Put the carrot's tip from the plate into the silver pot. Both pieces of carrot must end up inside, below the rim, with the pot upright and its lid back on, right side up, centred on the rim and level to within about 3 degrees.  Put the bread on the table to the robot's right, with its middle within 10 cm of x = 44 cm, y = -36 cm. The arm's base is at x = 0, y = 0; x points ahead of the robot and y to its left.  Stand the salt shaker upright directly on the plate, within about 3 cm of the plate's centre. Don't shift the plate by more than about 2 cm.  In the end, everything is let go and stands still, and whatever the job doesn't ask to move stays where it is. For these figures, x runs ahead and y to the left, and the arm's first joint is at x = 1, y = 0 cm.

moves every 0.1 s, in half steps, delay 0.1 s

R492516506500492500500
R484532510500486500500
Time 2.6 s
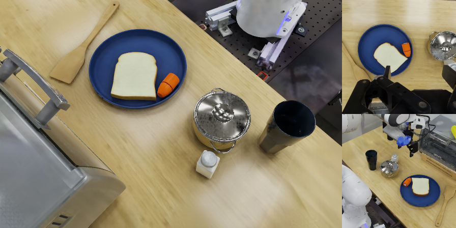C563 R505570342501600501567500426088e592487422

R472556520500474500500
R460574526500466500500
R460572526500466502500
R458576526498464502500
R456578526498462502500
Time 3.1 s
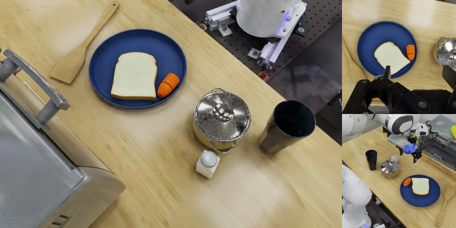C563 R501580346502600501577499437088e589485421

R460574524498462502500
R458578526500460502500
R458582526500458502500
R458578522500460502500
R458580524500462502500
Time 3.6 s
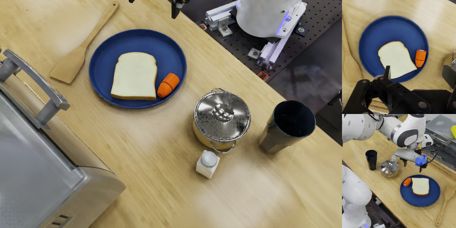C563 R494594351501600501590499456088e583483418

R456582524500462502500
R456580524500462502500
R456584524500464500500
R454586524500466500500
R454586524500466502500
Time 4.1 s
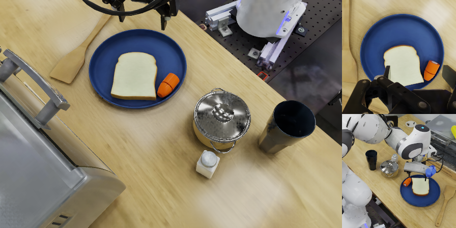C563 R487608356501600500597499476088e573482412

R462568518500474502500
R468562514500474502500
R474552510500474502500
R476546506498474502500
R478540504498478500500
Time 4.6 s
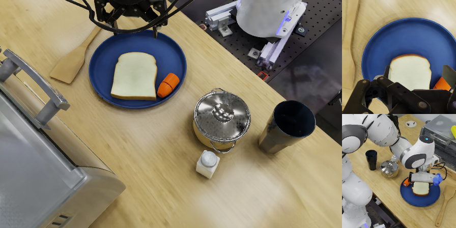C563 R482621360500600501600500492088e562481404

R480536502498482500500
R482528500498484500500
R482522498498484500500
R484520496498484500500
R482518494496484502500
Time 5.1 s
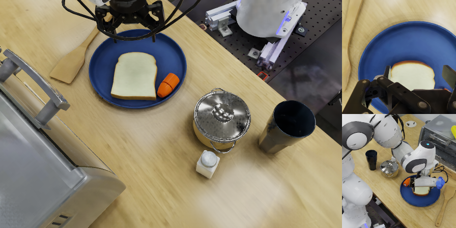C563 R481627362501600501600499503088e557482400

R482518494496484502500
R482516494498486502500
R486510496498490502500
R486504494498494502500
R486500494
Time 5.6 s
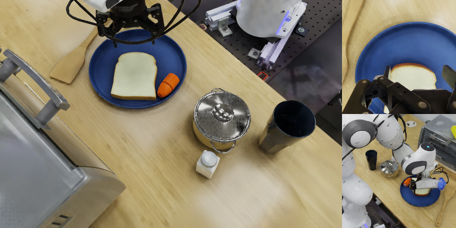C563 R480630362501600501599499510088e555482397

R486498494
R486498494
R488498494
R492500496
R496500496
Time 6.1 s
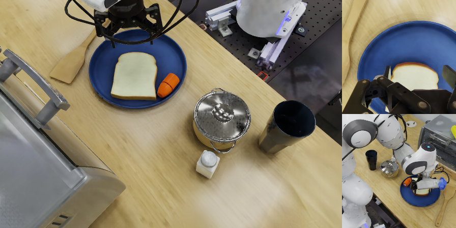C563 R479629362500600500599500512088e554483397

R498502498
hold
hold
hold
hold
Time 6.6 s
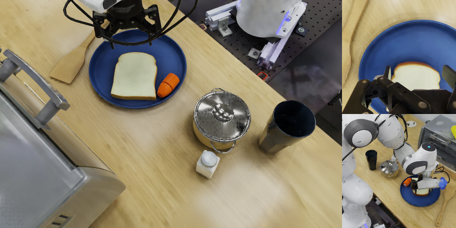C563 R478630361500600500599500512088e554483396

hold
R502512500
R504528500500498500500
R504544500
R506556502
R506556502
R506552502
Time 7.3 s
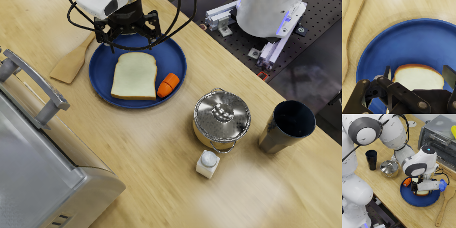C563 R478635361499600499599501512088e551484392

R510536498502502498500
R514520492500504498500
R516508486500508500500
R516502482500512500500
R516500480500518500500
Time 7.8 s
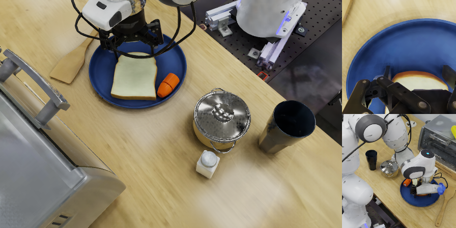C563 R479640361500600500599500511088e547486387

R516500482500520500500
R516500484500522500500
R516500484500522500500
R514500484500516500500
R512500484500512500500
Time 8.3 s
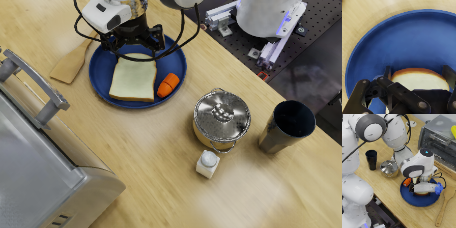C563 R480640359500600500600500500088e547486386

R510500482500508500500
R508500482
R506500480
R506500480
R504500480
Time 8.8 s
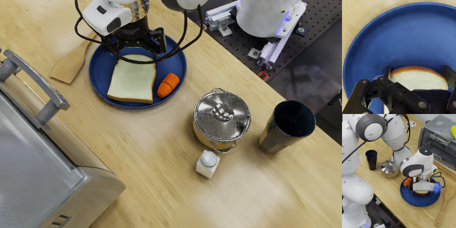C563 R481640357500600500600500498088e547486386

R504500480
R504502478
R504502478
R506502482
R506502486
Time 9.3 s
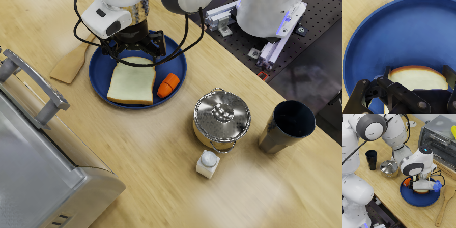C563 R481640355500600500600500498088e547486385

R506502490
R506502492
R506500492
R506500492
R504500496
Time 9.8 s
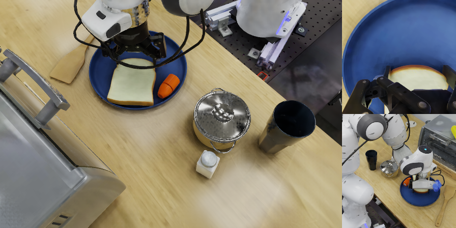C563 R481640353500600500600500497088e547486385

hold
hold
R500500504
R500500504
R500500504
R500500504
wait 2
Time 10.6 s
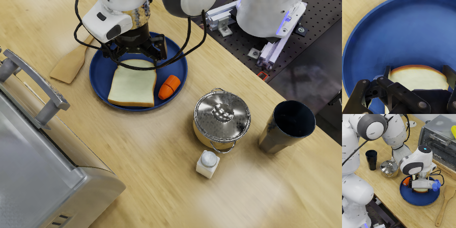C563 R481640353500600500600500496088e547486384

hold
hold
hold
R500498500500498500486
R500498500500498500486
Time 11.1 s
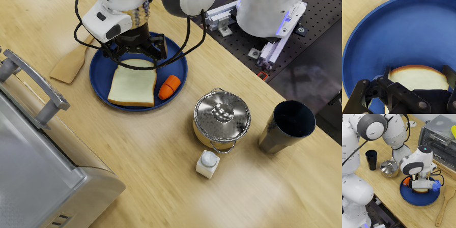C563 R482640353500600500600500495087e547486385

R500498500500498500488
R500500502500498500489
R500500502500498500489
R500500502500498500489
hold
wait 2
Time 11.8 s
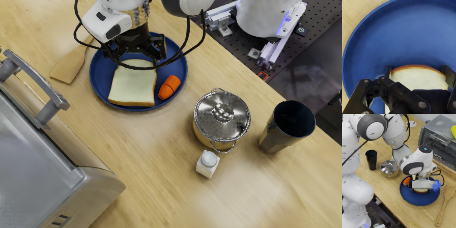C563 R481640353500600500600500496085e547486385

hold
R500496500
R500494500
R500468500
R500444500
R482436520498506502490
R466434542496510502490
R454442560496512502490
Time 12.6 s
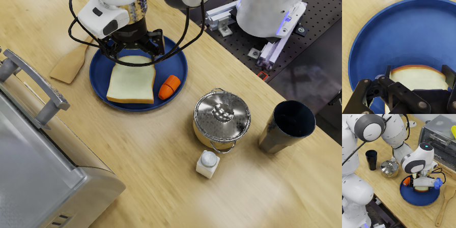C563 R480636354501600501600500498085e549485388

R446460572496512500490
R442474574496508500490
R440486574498506500490
R454492554
R452500550498506500490
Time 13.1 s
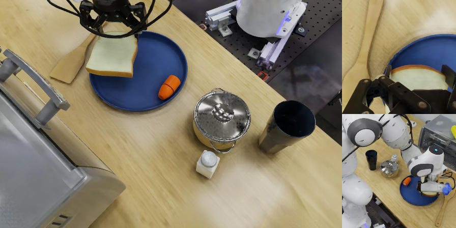C563 R470630368500600500600500492085e550484394

R448504552498506500490
R438508560498506500490
R446508552
R442508556498506498490
R440510556498506498490
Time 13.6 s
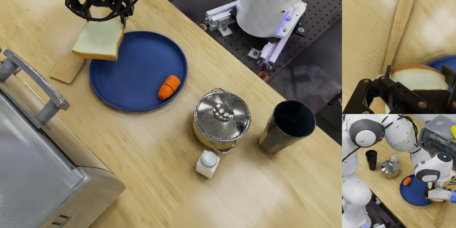C563 R461629379499600499599501489085e546485394

R434510564498506500490
R444508552
R442508556500506500490
R438508556500506500490
R432508564498508500490
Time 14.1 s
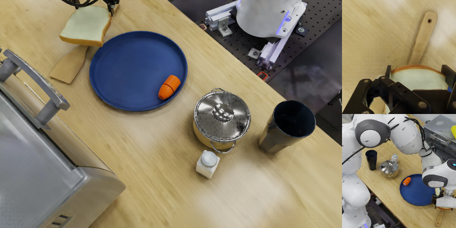C563 R452630391499600499599500487085e540487392

R440508554500506500490
R438512556500506500490
R436514556
R434516558498506500490
R440516550
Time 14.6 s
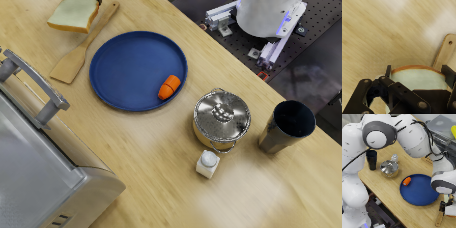C563 R442631402499600499599500484085e533491391

R446522542498506500490
R452526530498506500490
R458528522498506500490
R462526518
R468522512
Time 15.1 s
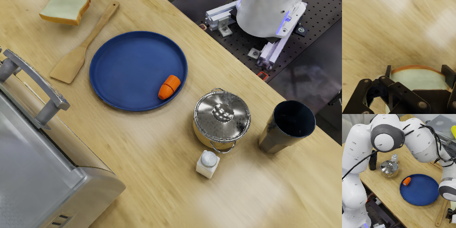C563 R435634411500600498598500481085e525495391

R474520506
R480520500498504502490
R484520496
R486520494
R486522496
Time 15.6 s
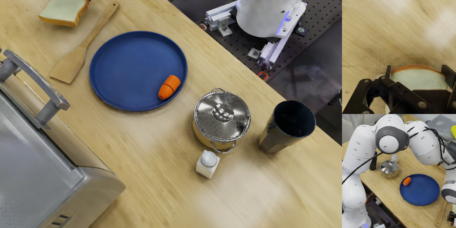C563 R433637413501600498598499480085e521498390

R486518496
R484514498498504504514
R484508498
R482504498
R484502498
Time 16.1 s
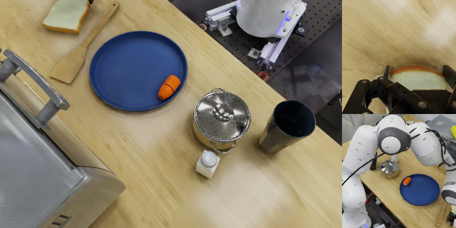C563 R434640413502600498598498480088e520499390

R484502498
R486504498
R490504500
R494504502
hold
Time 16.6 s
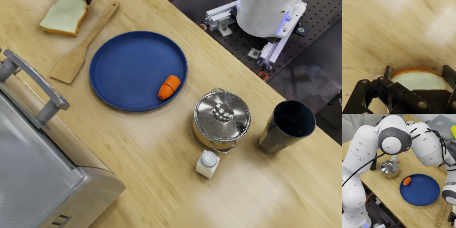C563 R432640412500600497598499479088e519500390

hold
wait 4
R502496508
R506496518
R506480522
R506466522
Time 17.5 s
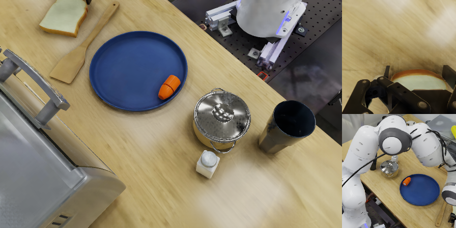C563 R431640414500600497598500479088e519500390

R520436498500488500500
R538408474500476498500
R562410448500474498500
R586424430500476496500
R604442421498478494500
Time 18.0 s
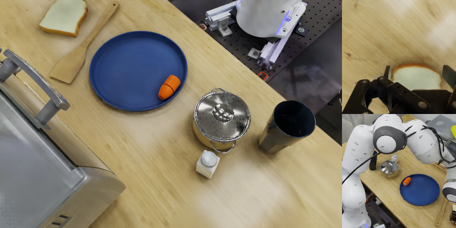C563 R431631413497600498599503488088e524496392

R598464437500486494500
R598472439500488494500
R598478439500488496500
R600478433500488496500
R586482444500490498500
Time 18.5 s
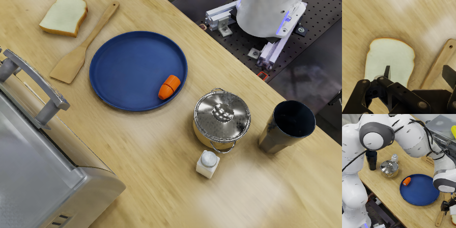C563 R442626401499600498600501499088e536489394

R586480440500490500460
R586482436500488500460
R592482429502486500460
R582484440500488502460
R582484438500488502460
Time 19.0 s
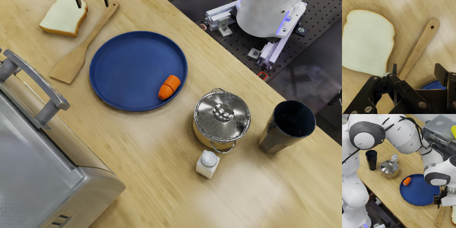C563 R453624390501600498600499508062e545485397

R586484438500486502460
R592482431500484502467
R580484442500488502477
R582484440500488502486
R584484440500486502495
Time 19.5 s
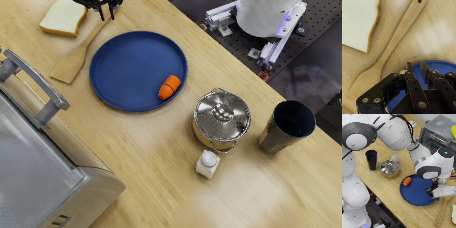C563 R464621378500600498598500517018e553483400

R590486434500484500500
R580488446500488500500
R582486444502488500500
R584486444502486500500
R590486438502484500500
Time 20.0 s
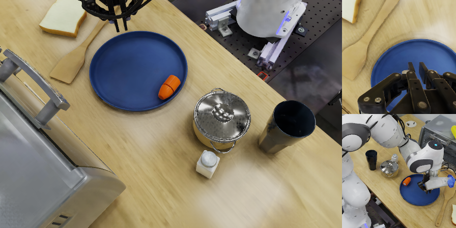C563 R474620367500600498596501526016e560482402

R582488450502486500500
R584486452502486500500
R586486452502486498500
R592486443504484498500
R582488456504488498500
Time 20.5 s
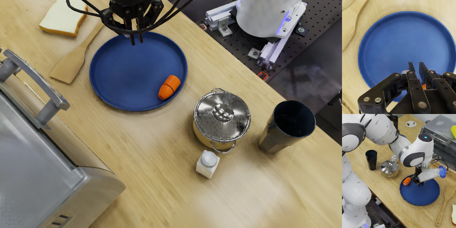C563 R484618355499600497593502536016e565481404

R584488454504488498500
R586486456504486498500
R592486449504486498500
R580488460504488498500
R582488458504488498500
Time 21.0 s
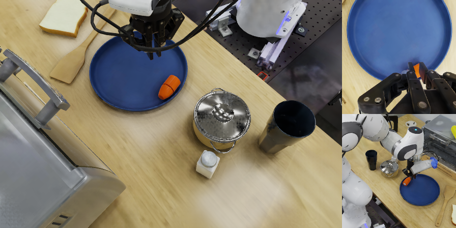C563 R494616343499600498589502546016e569481405

R584488456504488496500
R592486449504486496500
R580488460502490496500
R580488458502490496500
R580486456504490496500
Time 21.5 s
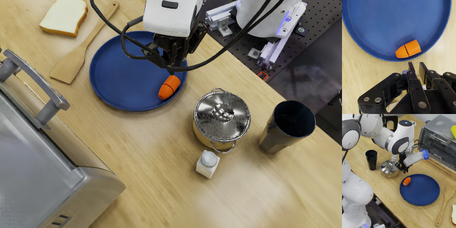C563 R505614332498600498584502554016e571481405

R588486450504488496500
R576486458504492496500
R574488456504492496500
R568490458504492496500
R566492458506492496500
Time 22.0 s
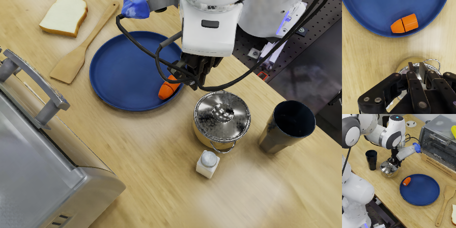C563 R516613322498600497579503561016e572481405

R562494462506492496500
R552498470506494496500
R542508478506494496500
R536514484508494496500
R532516488508494496500
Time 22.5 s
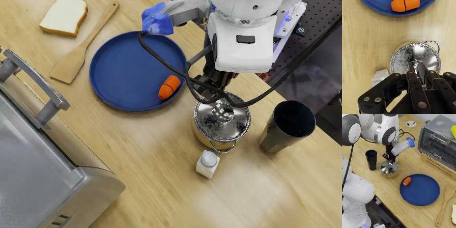C563 R524612315498600497575503566016e572481404

R528516488506494496500
R526516490506494496500
R524514490504494498500
R524514488504492498500
R522514490504492498500
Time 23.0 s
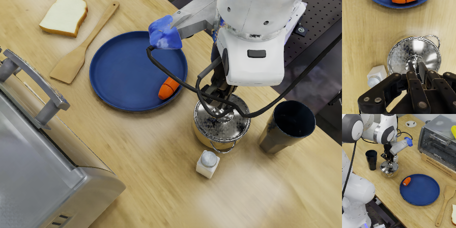C563 R527614312499600499572501569016e571481401

R518512492502494498500
R514510496
R510506498
R510506498
R510504498
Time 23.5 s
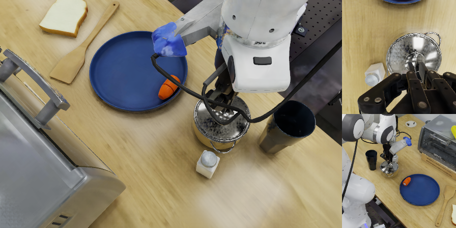C563 R528615311499600499570501571016e570481399

R510504500
R508504500
R506504500
hold
hold
hold
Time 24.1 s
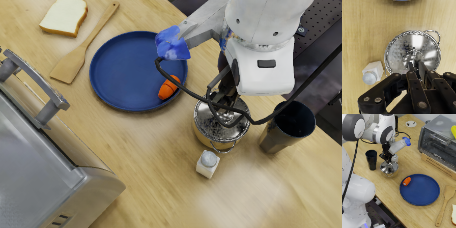C563 R530615311500600500570500572016e570481399

hold
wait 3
R500510502500498500500
R502520502
R502526502500496500500
R502530504
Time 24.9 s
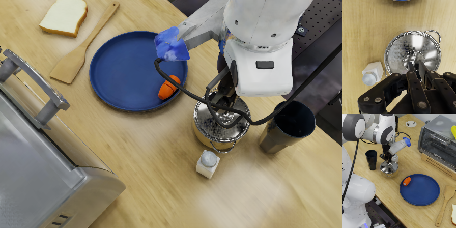C563 R530616311500600500570500572016e569481398

R502528504
R500528506
R500526506
R500526508
R500522508
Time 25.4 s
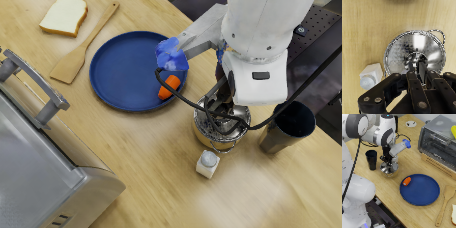C563 R530620310501600500570500572016e567481394

R502516510
R502510510
R502506510
R502504510
R502504510
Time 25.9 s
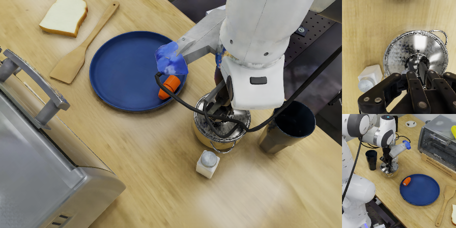C563 R530622310501600500569499572016e566482393

R502502510
R502502510
R502502510
R502502510
R502500506
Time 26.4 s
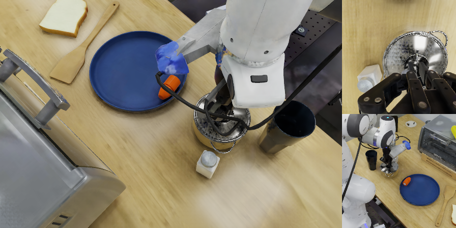C563 R530623311500600500569500573016e567481393

R500500504
hold
hold
R500500504502500500484
R500500502502500500484
R500500502502500500487
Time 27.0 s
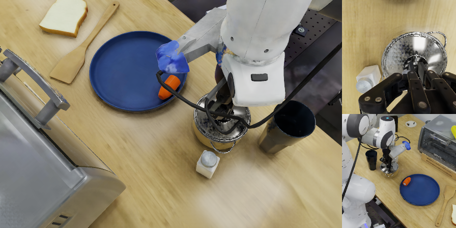C563 R530623311500600500568500573008e567481393

R498496498
R498496498
R498496498
R498496498
R498496498
R498496498
R498496498
R498496498
R496480496500504500498
R496462496500506500497
R468446484500522502497
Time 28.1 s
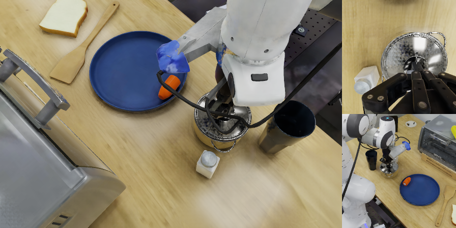C563 R530622312501600501568499573003e567481394

R440434474498536502497
R416442466498538502497
R404454463498536500498
R400470461500532500497
R422486464502524500498
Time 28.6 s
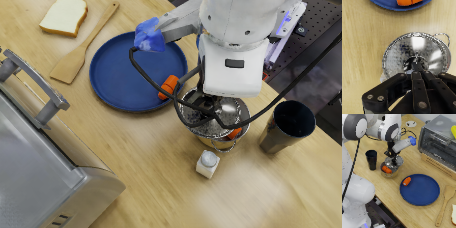C563 R520612308500600499580501560003e567481396

R422506460502528500497
R420520456502534498498
R422524458502536498498
R422548460502540498498
R426568462502544498498
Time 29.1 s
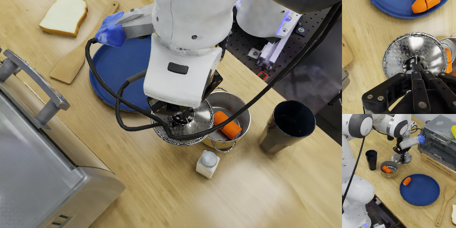C563 R507610304500600499589501545003e562482389

R440572466502540498498
R454584466500536500498
R466586468498532502498
R474582470498528502498
R478574474496524502498
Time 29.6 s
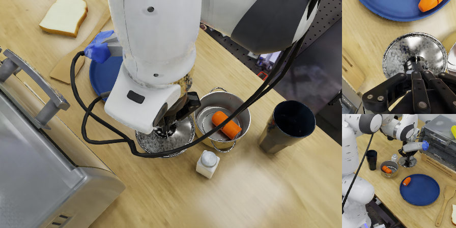C563 R499621302501600502597499525003e554486379

R478560476496520502498
R480550478496516502498
R484544480496512502498
R486538480496510502498
R486536482496508502498
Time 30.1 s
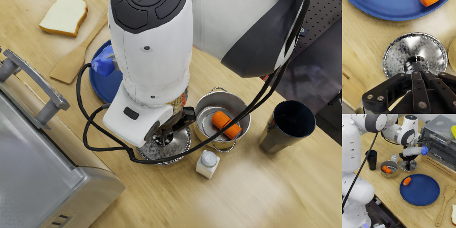C563 R498629301501600502599499517003e550489373

R488536482494508502498
R488536482494508502498
R488536482494508502498
R490530484496508502498
R490524484496508502498
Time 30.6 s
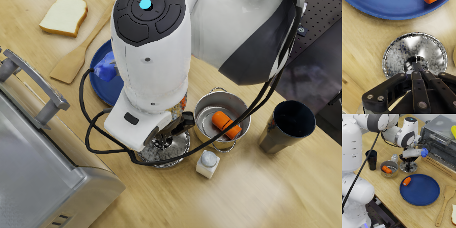C563 R498633301501600502599499515003e549490371

R490518484494506502498
R488514482494506502498
R490514484494504502498
R490514484496504502498
R492514486
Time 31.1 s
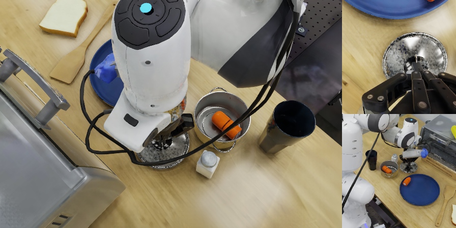C563 R497634300500600502599500514003e548491370

R494512490
R498506492
R500502496
hold
hold
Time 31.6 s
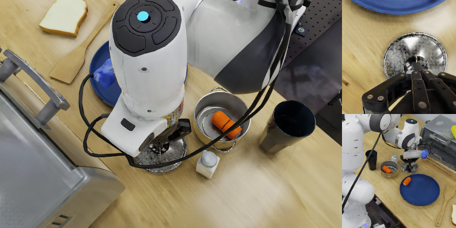C563 R496636299500600500599500512003e547492368

R504498500
R504498500
R504498502
hold
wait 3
R502498502500500500514
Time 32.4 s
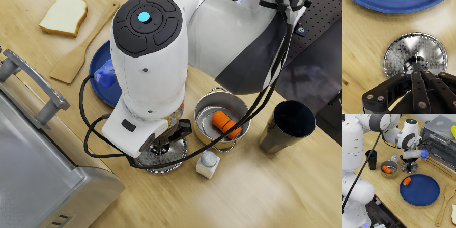C563 R496636298500600500599500512003e547492368

R502498502500500500511
R502498502500500500511
hold
R502500504
R502500504
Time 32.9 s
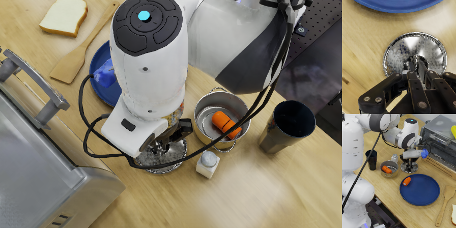C563 R496636298500600500599500512014e548491369

R502500504
R502500504
R502500504
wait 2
R502480502500502498500
R502460504500504498500
R504444514498518490500
R504432522496530484500
R504432550496538480500
R502438574496542478500
R502458566496532484500
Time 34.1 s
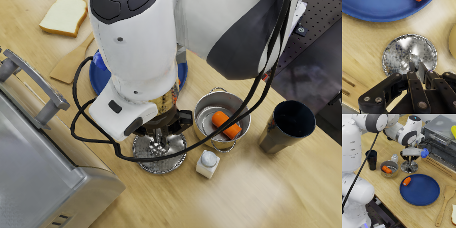C563 R497628301507600498600493498014e550489374

R504468576496528486500
R508476582496526486500
R513478594498528486500
R509480604496528484540
R509480602496526486540
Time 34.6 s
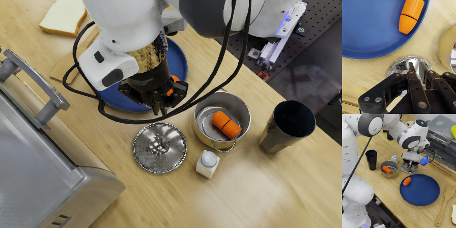C563 R498624315516599494596483478016e553485383

R509482594496524486537
R508484576496518490528
R508488560494518490519
R506492548494516490511
R504496542494516490500
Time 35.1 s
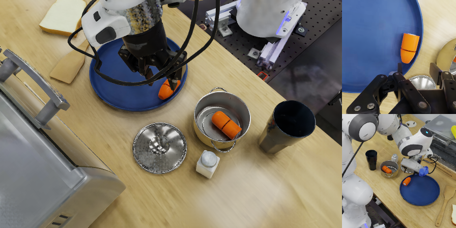C563 R499623330522597489589475462053e556483391

R500496538496514492500
R498496532496512492500
R498494524496508494500
R498498520496510494500
R498502516496512492500
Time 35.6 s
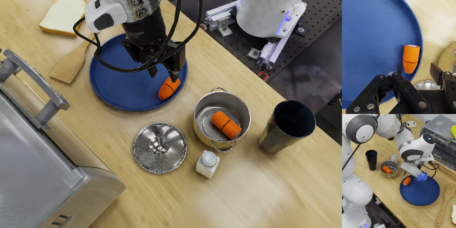C563 R499624335526596485584471454054e557482393

R498504516496514490500
R496504514496512492500
R494502510498506494500
R492502508
R492500504
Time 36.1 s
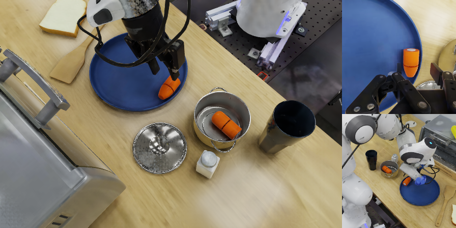C563 R500625337528594482578466448054e557482394

R492500504
R490500504
R490500502
R492500500
R492500496
R494500494
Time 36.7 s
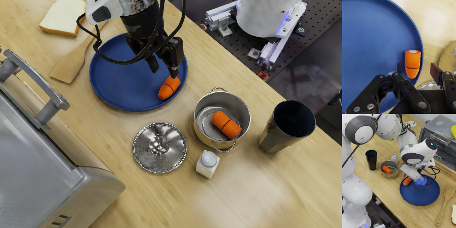C563 R500625338529594481578466448054e556482394

R496500494
R498502496
hold
hold
hold
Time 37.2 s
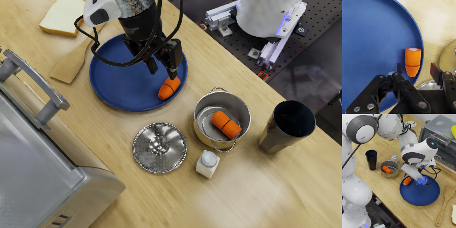C563 R499625337529594482579466449054e556483393

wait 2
R506514498
R512528496
R514536496
R514542496
R510540498
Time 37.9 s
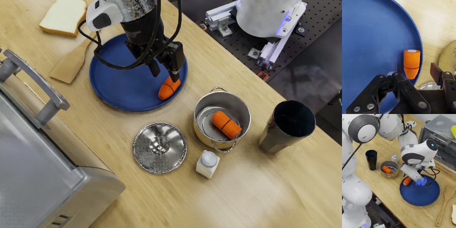C563 R501628337531593481578464449054e554483391

R506536498500502506500
R506532498500502508500
R506530498502502508500
R508528500502500506500
R508528500502500506500
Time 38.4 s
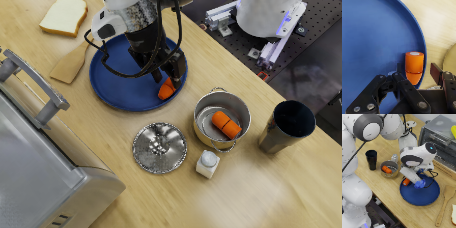C563 R502632336531593481577463448054e551484388

R506522500502500506500
R504516502502500508500
R502510502502500508500
R502508502500500508500
R502506502500500508500
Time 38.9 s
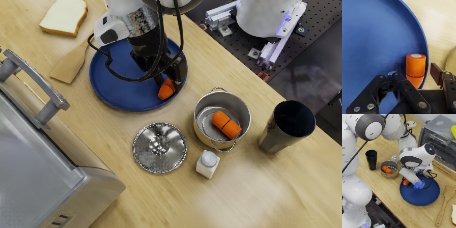C563 R503635336531593481577463448054e550485386

R502506502500500506500
R504506504
R504504504
R502500504
hold
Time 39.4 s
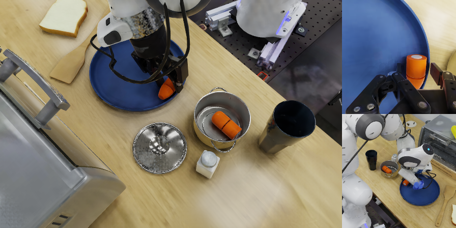C563 R503636335529594481578465448054e550485386

R498496502
R498496500
R500496500
R500496498
R502496498
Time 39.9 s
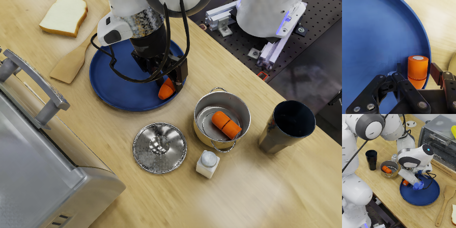C563 R503636336529594481578466448054e550485386

R502496498
R502496498
hold
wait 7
R500500500500500500460
R500500500500500500460
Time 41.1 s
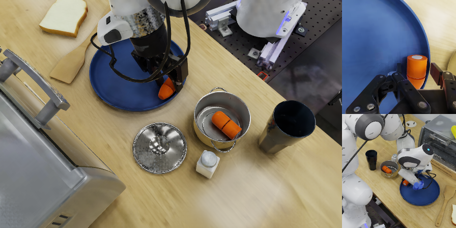C563 R503636336529594481578466448053e551485386

R502500500500500500460
R502500500500500500460
R500500500500500500467
R500500500500500500468
R500500500500500500468
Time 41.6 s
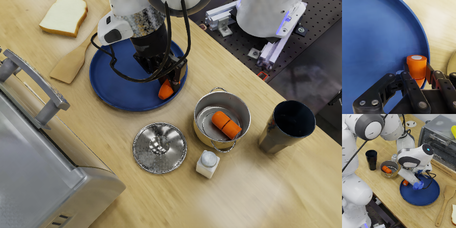C563 R503636336529594481578466448032e551485387

R500500500500500500468
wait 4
R500482500500496502490
R500464500500494502490
R502452498500478506490
R504448500500464512490
R508450496502454516490
R514454492502448518490
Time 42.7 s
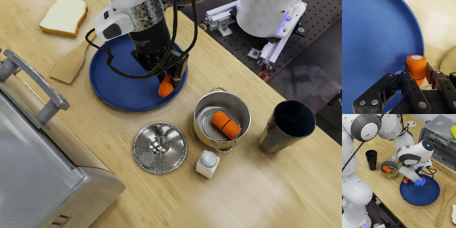C563 R503630335527595483584468457032e555483390

R522460486500446518490
R524464482500444518490
R528468478500444518490
R530472474502442518490
R536474466502442518490
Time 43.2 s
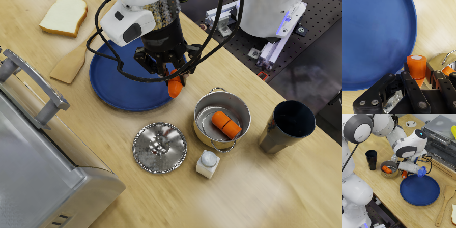C563 R507623330521597489597477487032e561482395

R538476460502442518490
R544480450500444518490
R548482444500444520490
R532488460500460516490
R528490458500460516490
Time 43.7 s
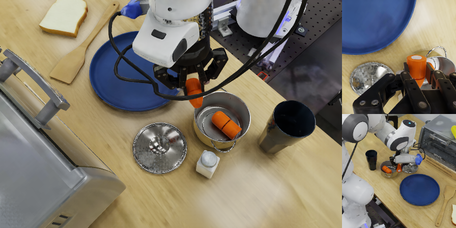C563 R516619321515599495597486520032e566481396

R520494460498462516490
R516496460498464516490
R516496460498464516490
R512498462498464516490
R508498466498466516490
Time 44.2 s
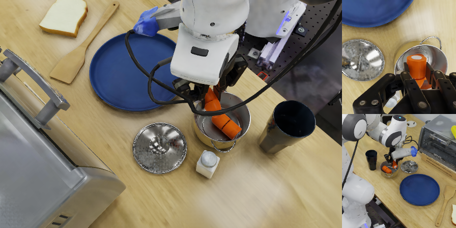C563 R522617315509600497591493540032e568481396

R504498470498472514490
R500500472498470514490
R498502474498468514490
R498504474498466514490
R498506476498470512490
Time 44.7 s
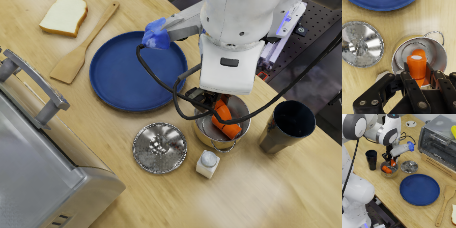C563 R525617311503600498583498556032e568481396

R498508480498468512490
R496512482496466514490
R494512486498474512490
R494512488498482508490
R494510490498490506490
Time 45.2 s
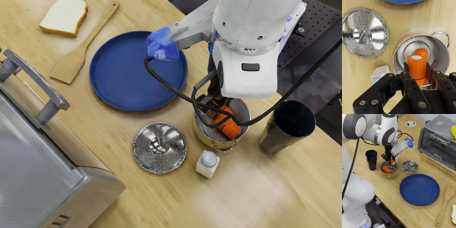C563 R526617310499600497573503568032e569481396

R492508488498492506490
R492508490498494504490
R492508490498494504490
R494508490
R496508492
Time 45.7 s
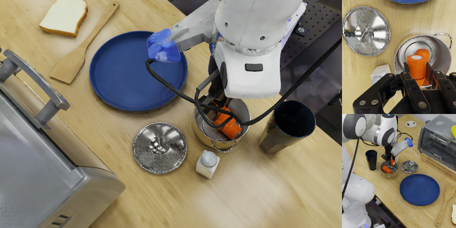C563 R525617309497600496571505571032e569481396

R498506494
R500504496
hold
R498498498
R498496498
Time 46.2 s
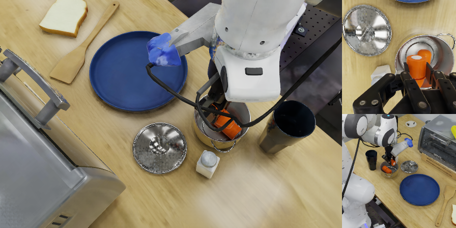C563 R525619308496600496570505571032e568481394

R498496498
R498496498
R498496498
R498496498
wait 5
R500516504
R500530504
R500544504
R498550500
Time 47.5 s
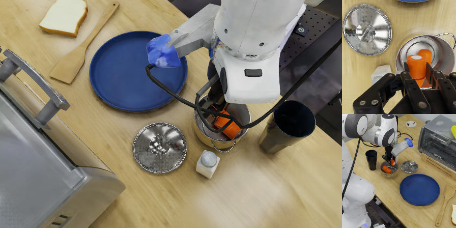C563 R525619308497600496570505571032e567481393

R498550500
R496538500
R496532500
R494526500
R494524500
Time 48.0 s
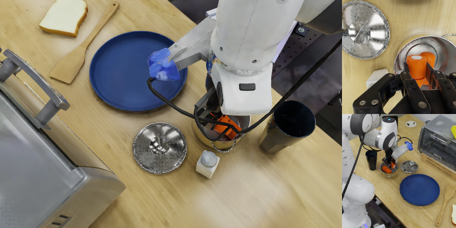C563 R525626308498600497570504572032e564482388

R494526500
R494526502
R494524502
R494520502
R494514502
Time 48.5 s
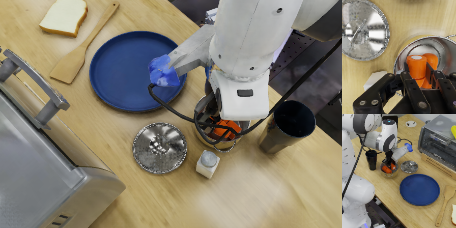C563 R525629308498600497569504572032e562483385

R494508502
R492506502
R492504502
R494504502
R498504504
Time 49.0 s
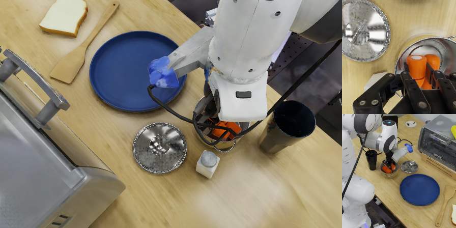C563 R525630307497600496570505572032e562483384

R500504504
R502502504
R502500504
hold
hold
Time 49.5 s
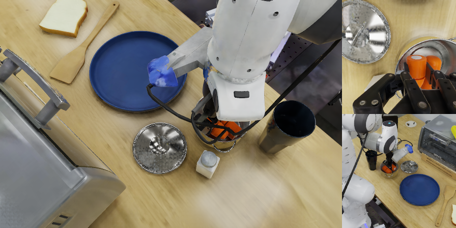C563 R524631308497600496570505571032e561483384

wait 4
R504498504500500500514
R506498506500500500507
R506498506500500500507
R506498506
R504476502
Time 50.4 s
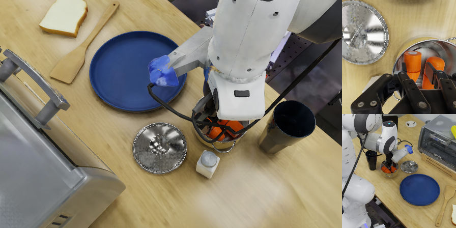C563 R525631309497600497570505571038e562483384

R502454498
R500432496500510500500
R498418500502520498500
R484424494502532496500
R466434484502542496500
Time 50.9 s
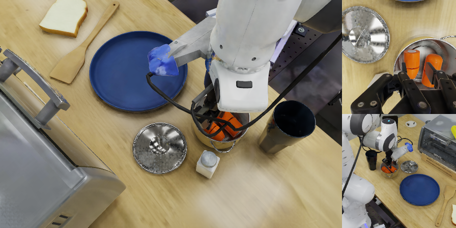C563 R524625309496600496574506567038e564482389

R442460472504546494500
R426482464504546492500
R432496464504536492500
R426514460506534492500
R426524458506532490500
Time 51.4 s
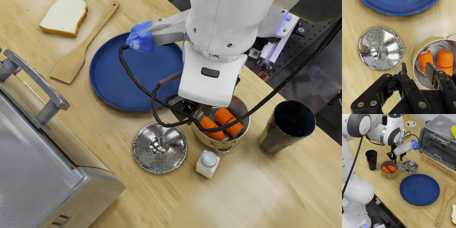C563 R514618307495600496588506547038e564482390

R428528456506530490500
R440524460506522492500
R450526464506522492477
R460524468506522492477
R466524470506522492480
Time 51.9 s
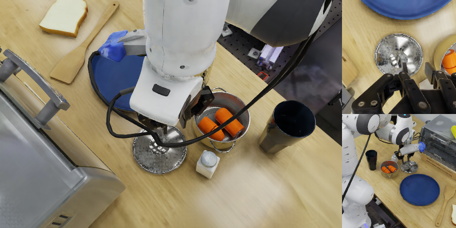C563 R503622303496600497595504532031e557485382

R468522474504520494489
R472518476504518494500
R478514478504514494500
R482514480504514494500
R486516480504516494500
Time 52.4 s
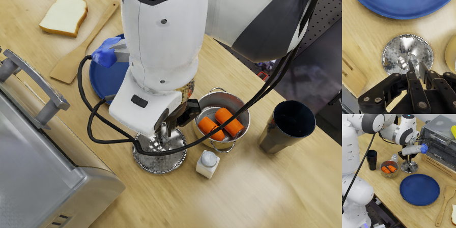C563 R498625301497600498598503521016e553487378

R488520482504518494500
R490520482504516494500
R490516484504512494500
R492510484502506494500
R494506484502504496500
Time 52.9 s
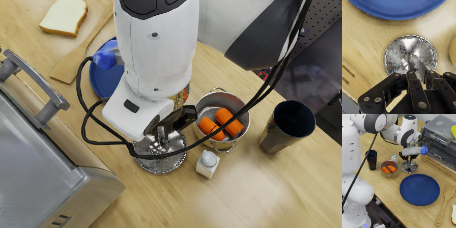C563 R497627300498600499599502514016e551488376

R494504484
R496502484
R496502484
R496504486
R500504490
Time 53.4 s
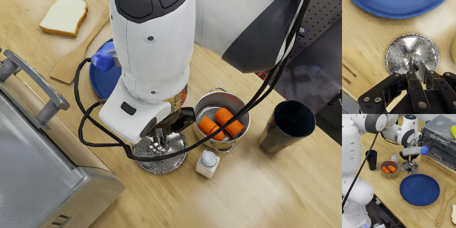C563 R496628300498600499599502512016e550488375

R502504492
R504502496
R504498498
R504498500
R502496502
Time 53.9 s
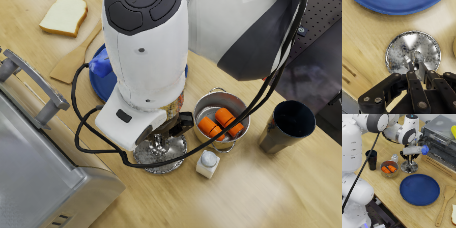C563 R496628298500600500599500512016e549489373

R502496504
R502496504
R502496504
R502496504
R502496504
R502496504
R502508504
R500518504
R500524504
R500530504
R500534502
R498536498
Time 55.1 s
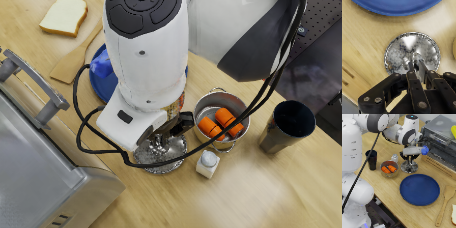C563 R497630299501600501599499512016e549489372

R496536496
R496536494
R494532494
R494526494
R494520494
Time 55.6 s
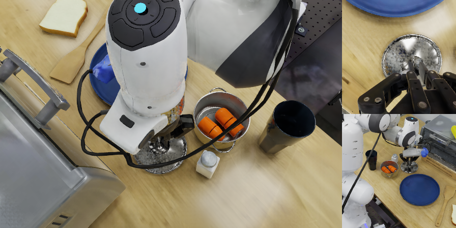C563 R497633299501600502599499512016e547491371

R494516492
R494514492
R496514496
R498510498
R500506500
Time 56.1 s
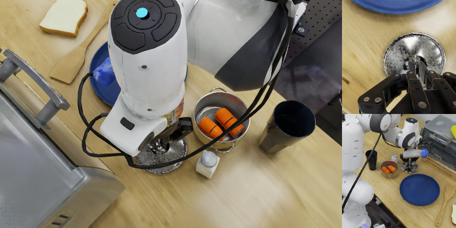C563 R496635298500600500599500512016e547491370

hold
hold
hold
R500498502500500500484
R500498502500500500484
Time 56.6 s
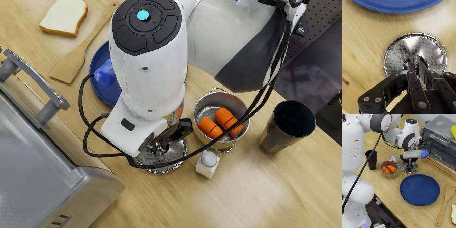C563 R496636298500600500599500512015e546492369

R500498502500500500487
hold
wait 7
R500474502
R500452502
R512410506
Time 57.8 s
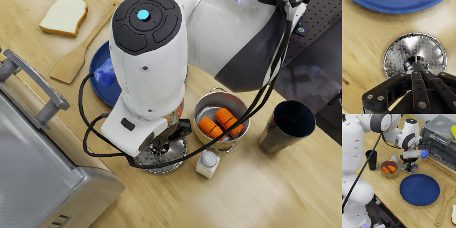C563 R496635298500600500599500512003e547491370

R528374514
R566364530
R600368543
R618408553
R626444555
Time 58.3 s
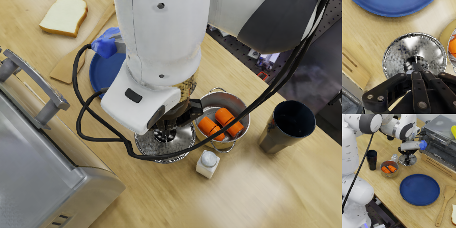C563 R502616300499600499599501514003e556485381

R622470555
R594486545502504496498
R584502540502506496498
R576512534502506498498
R572518528502506498498
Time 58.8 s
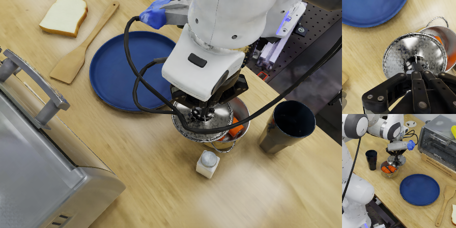C563 R519613308499600500599501514003e567481394

R566518520
R548510510
R532512502
R522514498496506500498
R518518494496506500498
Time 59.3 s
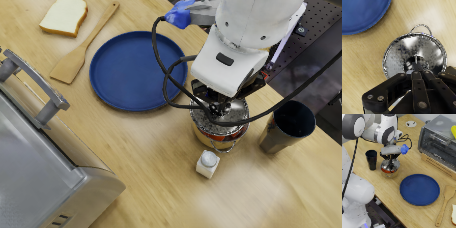C563 R527617312500600501599500514003e570481396

R516520494
R516518492
R514520490
R514522486
R512524486
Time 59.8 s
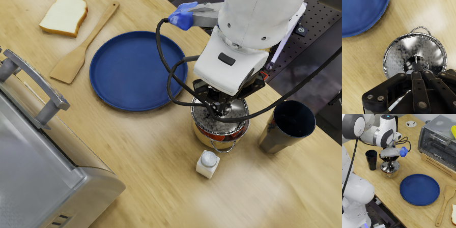C563 R528619313499600500599501514003e570481396

R512520484
R510514484
R510508484
R510504484
R510504484
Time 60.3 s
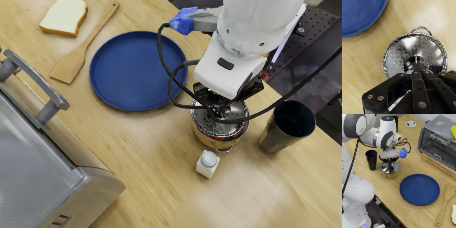C563 R528622313499600500599501513003e569481394

R508504486
R506504488
R502502490
R500502494
R498498494
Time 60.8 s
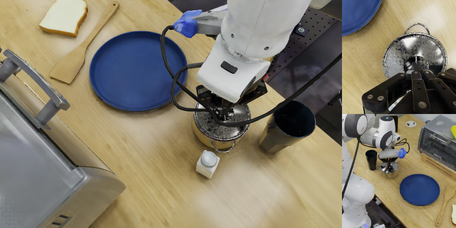C563 R530622312500600500599500512003e568481393

R498498498
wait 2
R500498504
R500498504
R500498504
R500498504
R500498504
R500498504
R500498504500498500514
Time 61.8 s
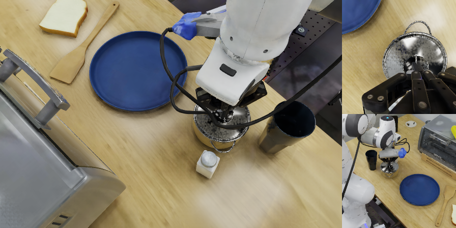C563 R529622311500600500599500512003e568481393

R500498504500498500512
R500498504500498500511
R500498504
R500498504
R500498504
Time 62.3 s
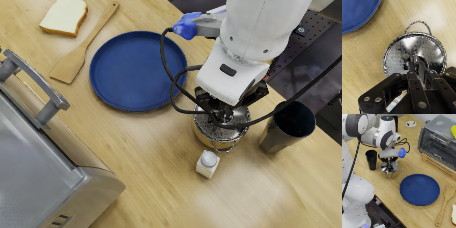C563 R529622311500600500599500512014e568481393

R500498504
R500498504
hold
R500500504
R500500504
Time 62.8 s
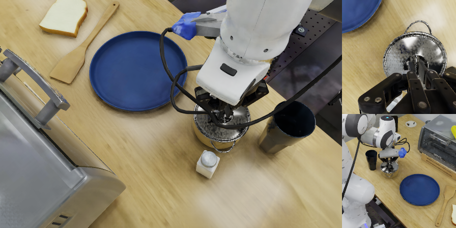C563 R529622311500600499599500513014e568481393

R500480504502502500500
R500460504502504500500
R496442492500520500500
R492432480500534500500
R482440452500548500500
R476452432500554500500
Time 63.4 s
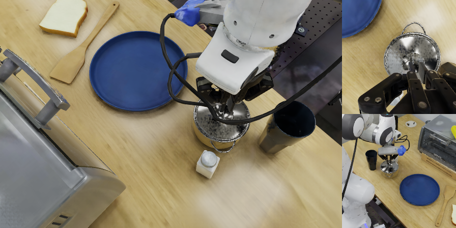C563 R529615311500600500600500504014e571481397

R468474412502554500500
R465494404502548500500
R465510404504542498500
R470520422506530498500
R472528432506528498540
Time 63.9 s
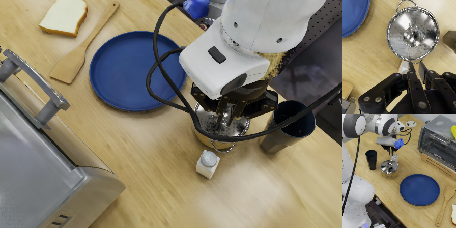C563 R526608299500600497597499476014e569481394

R472530440506528500540
R474528446506526502540
R476526450506524502538
R478524456506520502529
R480522462504516502521
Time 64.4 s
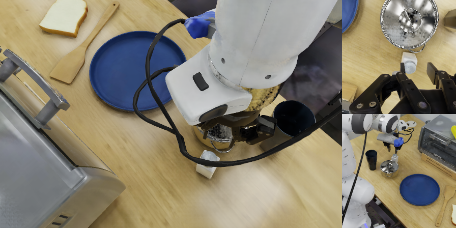C563 R524611292501600498593498463047e564483386

R482524468504516502512
R484526472504518502500
R484530474504520504500
R484532474504520504500
R486528476504516504500
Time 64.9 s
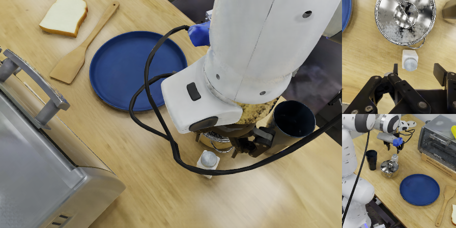C563 R523613290502600499589498454064e562484383

R486522476502510504500
R486518476500506504500
R486516476
R488516476
R488516478
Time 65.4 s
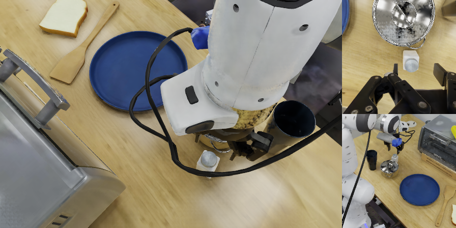C563 R522614289501600500587499450064e561484381

R490516480
R492512484
R494508490
R496502496
hold
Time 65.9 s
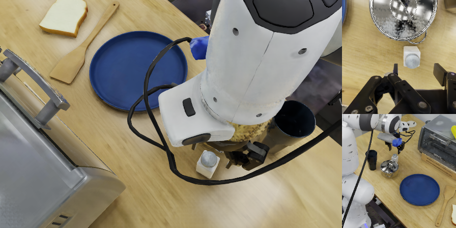C563 R521616287500600500586500449064e559485378

R502496502
R502496504
R502496504
R502496504
R502496504
R502496504
R502496504
R502496504
R502516506
R502538508
R502556508
R502566506
R500566504
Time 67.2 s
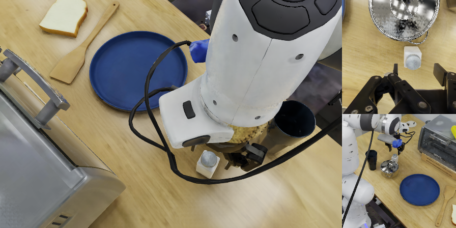C563 R521619287499600499586500449064e558486377

R500552502
R498544500
R496538500
R496536500
R496536502
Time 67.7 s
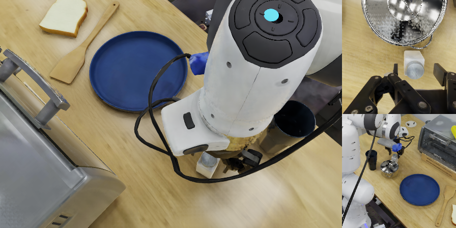C563 R521626287500600500586500450064e555487373

R496536502
R496536502
R496534502
R496528504
R494522504
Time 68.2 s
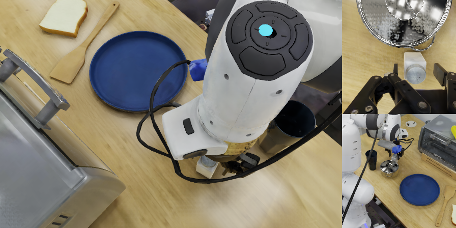C563 R522629287500600500586500450064e554489371

R494516504
R494514504
R496514502
R496514502
R496514502
R498510502
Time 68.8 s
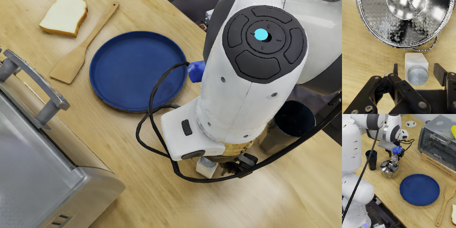C563 R521631287500600500586500449064e553489371

R500506500
hold
hold
R504498498
R502498498
hold
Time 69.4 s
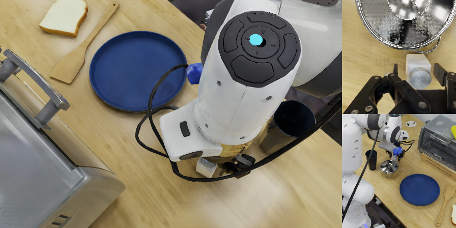C563 R521632287500600500586500449064e553490370

hold
hold
hold
R500498500500500500460
R500498500500500500460
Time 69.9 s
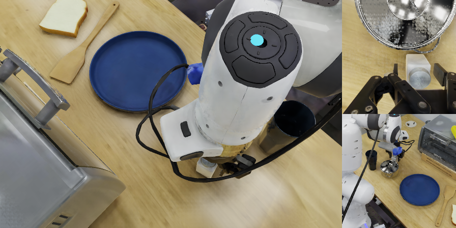C563 R521632287500600500586500449063e553490370

R500498500500500500460
R500498500500500500460
R500498500500500500460
R500498500500500500463
R500498500500500500464
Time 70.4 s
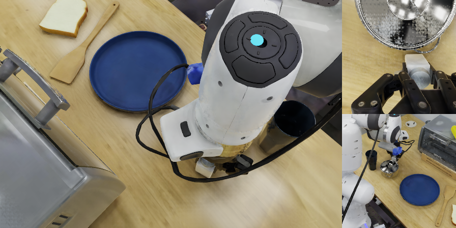C563 R521632287500600500586500449036e553489370

R500498500500500500464
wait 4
R500476500
R500454500
R496416510
R492386524
R478378554
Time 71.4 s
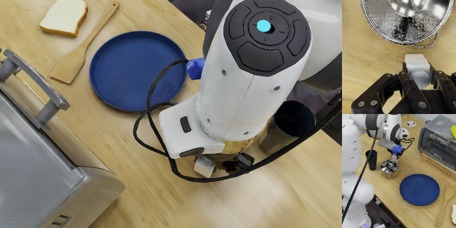C563 R520627287498600499586501449036e555488373

R462384582
R453424602502498494490
R453464612502498494490
R459492612502498494490
R465512606502498494490
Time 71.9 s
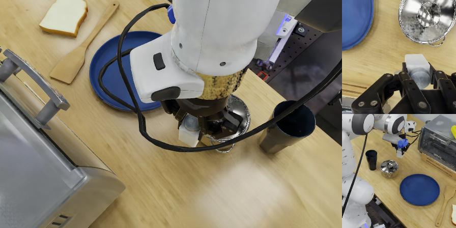C563 R511610298497600499585502448036e562483387

R467518602502498494490
R465518596500498494490
R461518592
R459518590
R456518588
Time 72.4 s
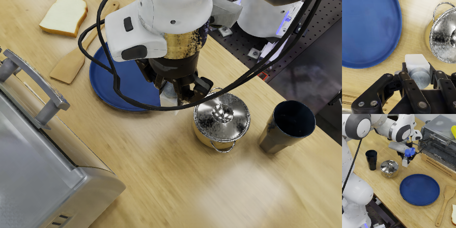C563 R502613315499600502585501448036e564482393

R456518588
R456518588
R456518588
R456522588
R456526588
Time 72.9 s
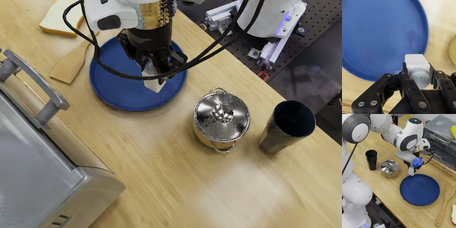C563 R493616331501600501585500447036e563481396

R456530588
R460538578
R466544566
R472546554
R476546542
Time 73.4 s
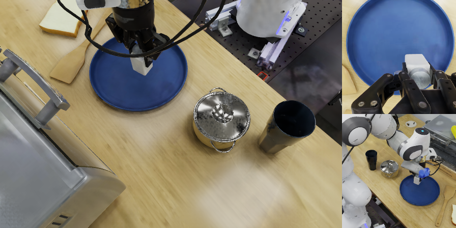C563 R486620344501600500585499447036e561482397

R478540534
R484538524
R488536516
R492534512
R494534510
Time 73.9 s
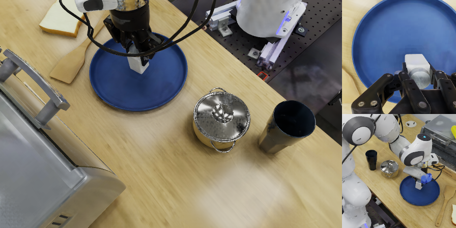C563 R483626349500600500585500447036e557482395

R494534510
R494534510
R494530510
R496524510
R496518508
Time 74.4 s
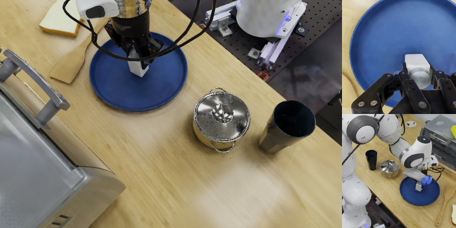C563 R483629349500600501585500448036e555483393

R496512508
R496510508
R496510508
R496510506
R500508504
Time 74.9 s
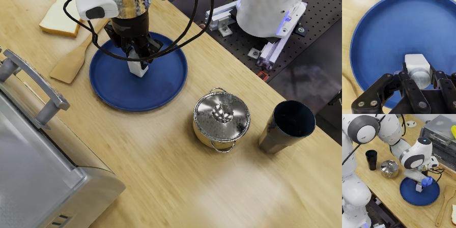C563 R483630350500600500586500448036e554483392

R502506500
R502502498
R502500496
R502498496
hold
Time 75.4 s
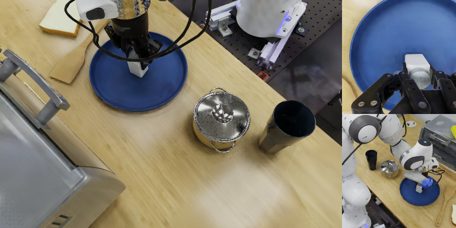C563 R482631350500600500586500449036e553483391

hold
hold
R500498500500500500524
R500498500500500500524
R500498500500500500524
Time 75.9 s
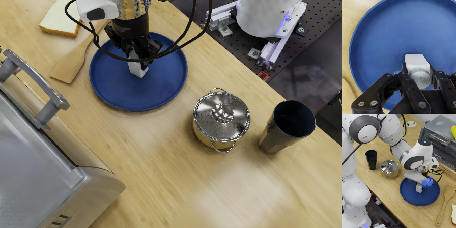C563 R483631350500600500586500449039e553483391

R500498500500500500518
R500498500500500500509
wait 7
R500478500
R500458500
R502420502500500500528
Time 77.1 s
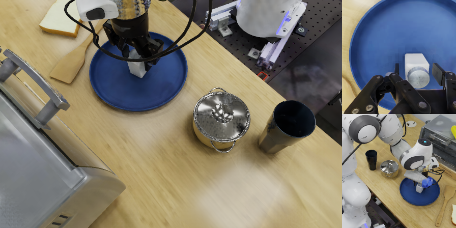C563 R482631350500600500586500449060e554483393

R508388508502500500528
R514360516502500500526
R522346524504500500517
R526358530504500500508
R526374530
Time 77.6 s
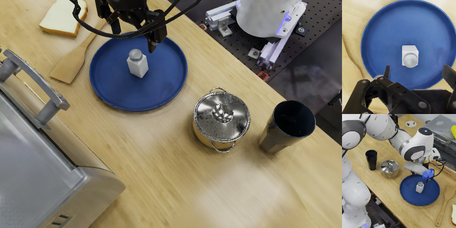C563 R483612350500600498586499450088e567481403

R520418526
R512456520506502500500
R506484516508502500500
R504500514508502498500
R504504514508502498500
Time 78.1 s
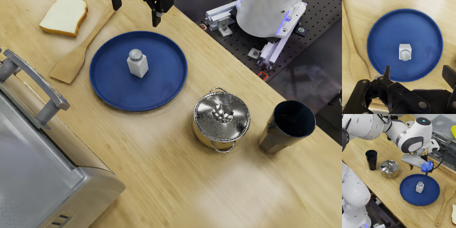C563 R486598352499600496587499450088e578482412

R502504512508502498500
R500504510506502498500
R500502506
hold
hold
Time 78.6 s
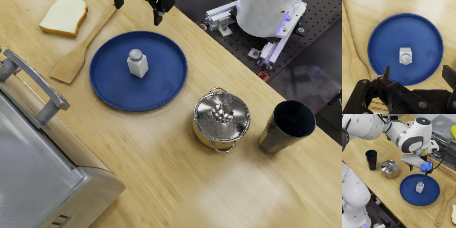C563 R487599353500600499586500449088e578482412

R496500498
R496500498
R496500498
R496498498
R496498498
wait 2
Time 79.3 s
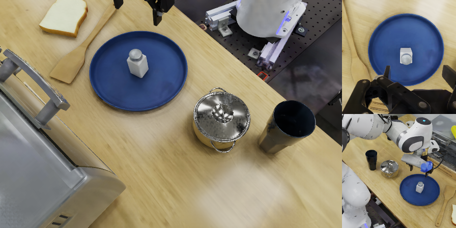C563 R486599353500600500586500449088e578482411

hold
hold
hold
hold
hold
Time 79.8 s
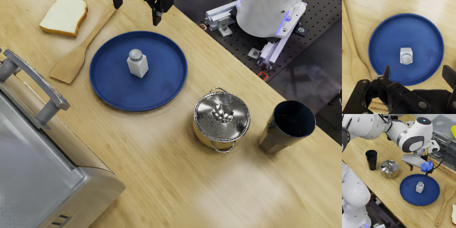C563 R486599353500600500586500449088e578482411

hold
hold
hold
hold
hold
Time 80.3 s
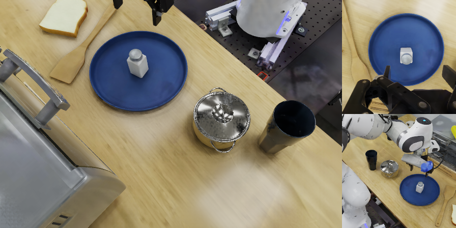C563 R486599353500600500586500449088e578482411

hold
hold
hold
hold
hold
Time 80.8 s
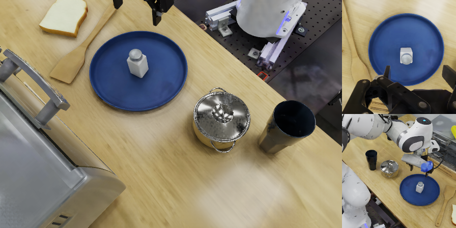C563 R486599353500600500586500449088e578482411

done
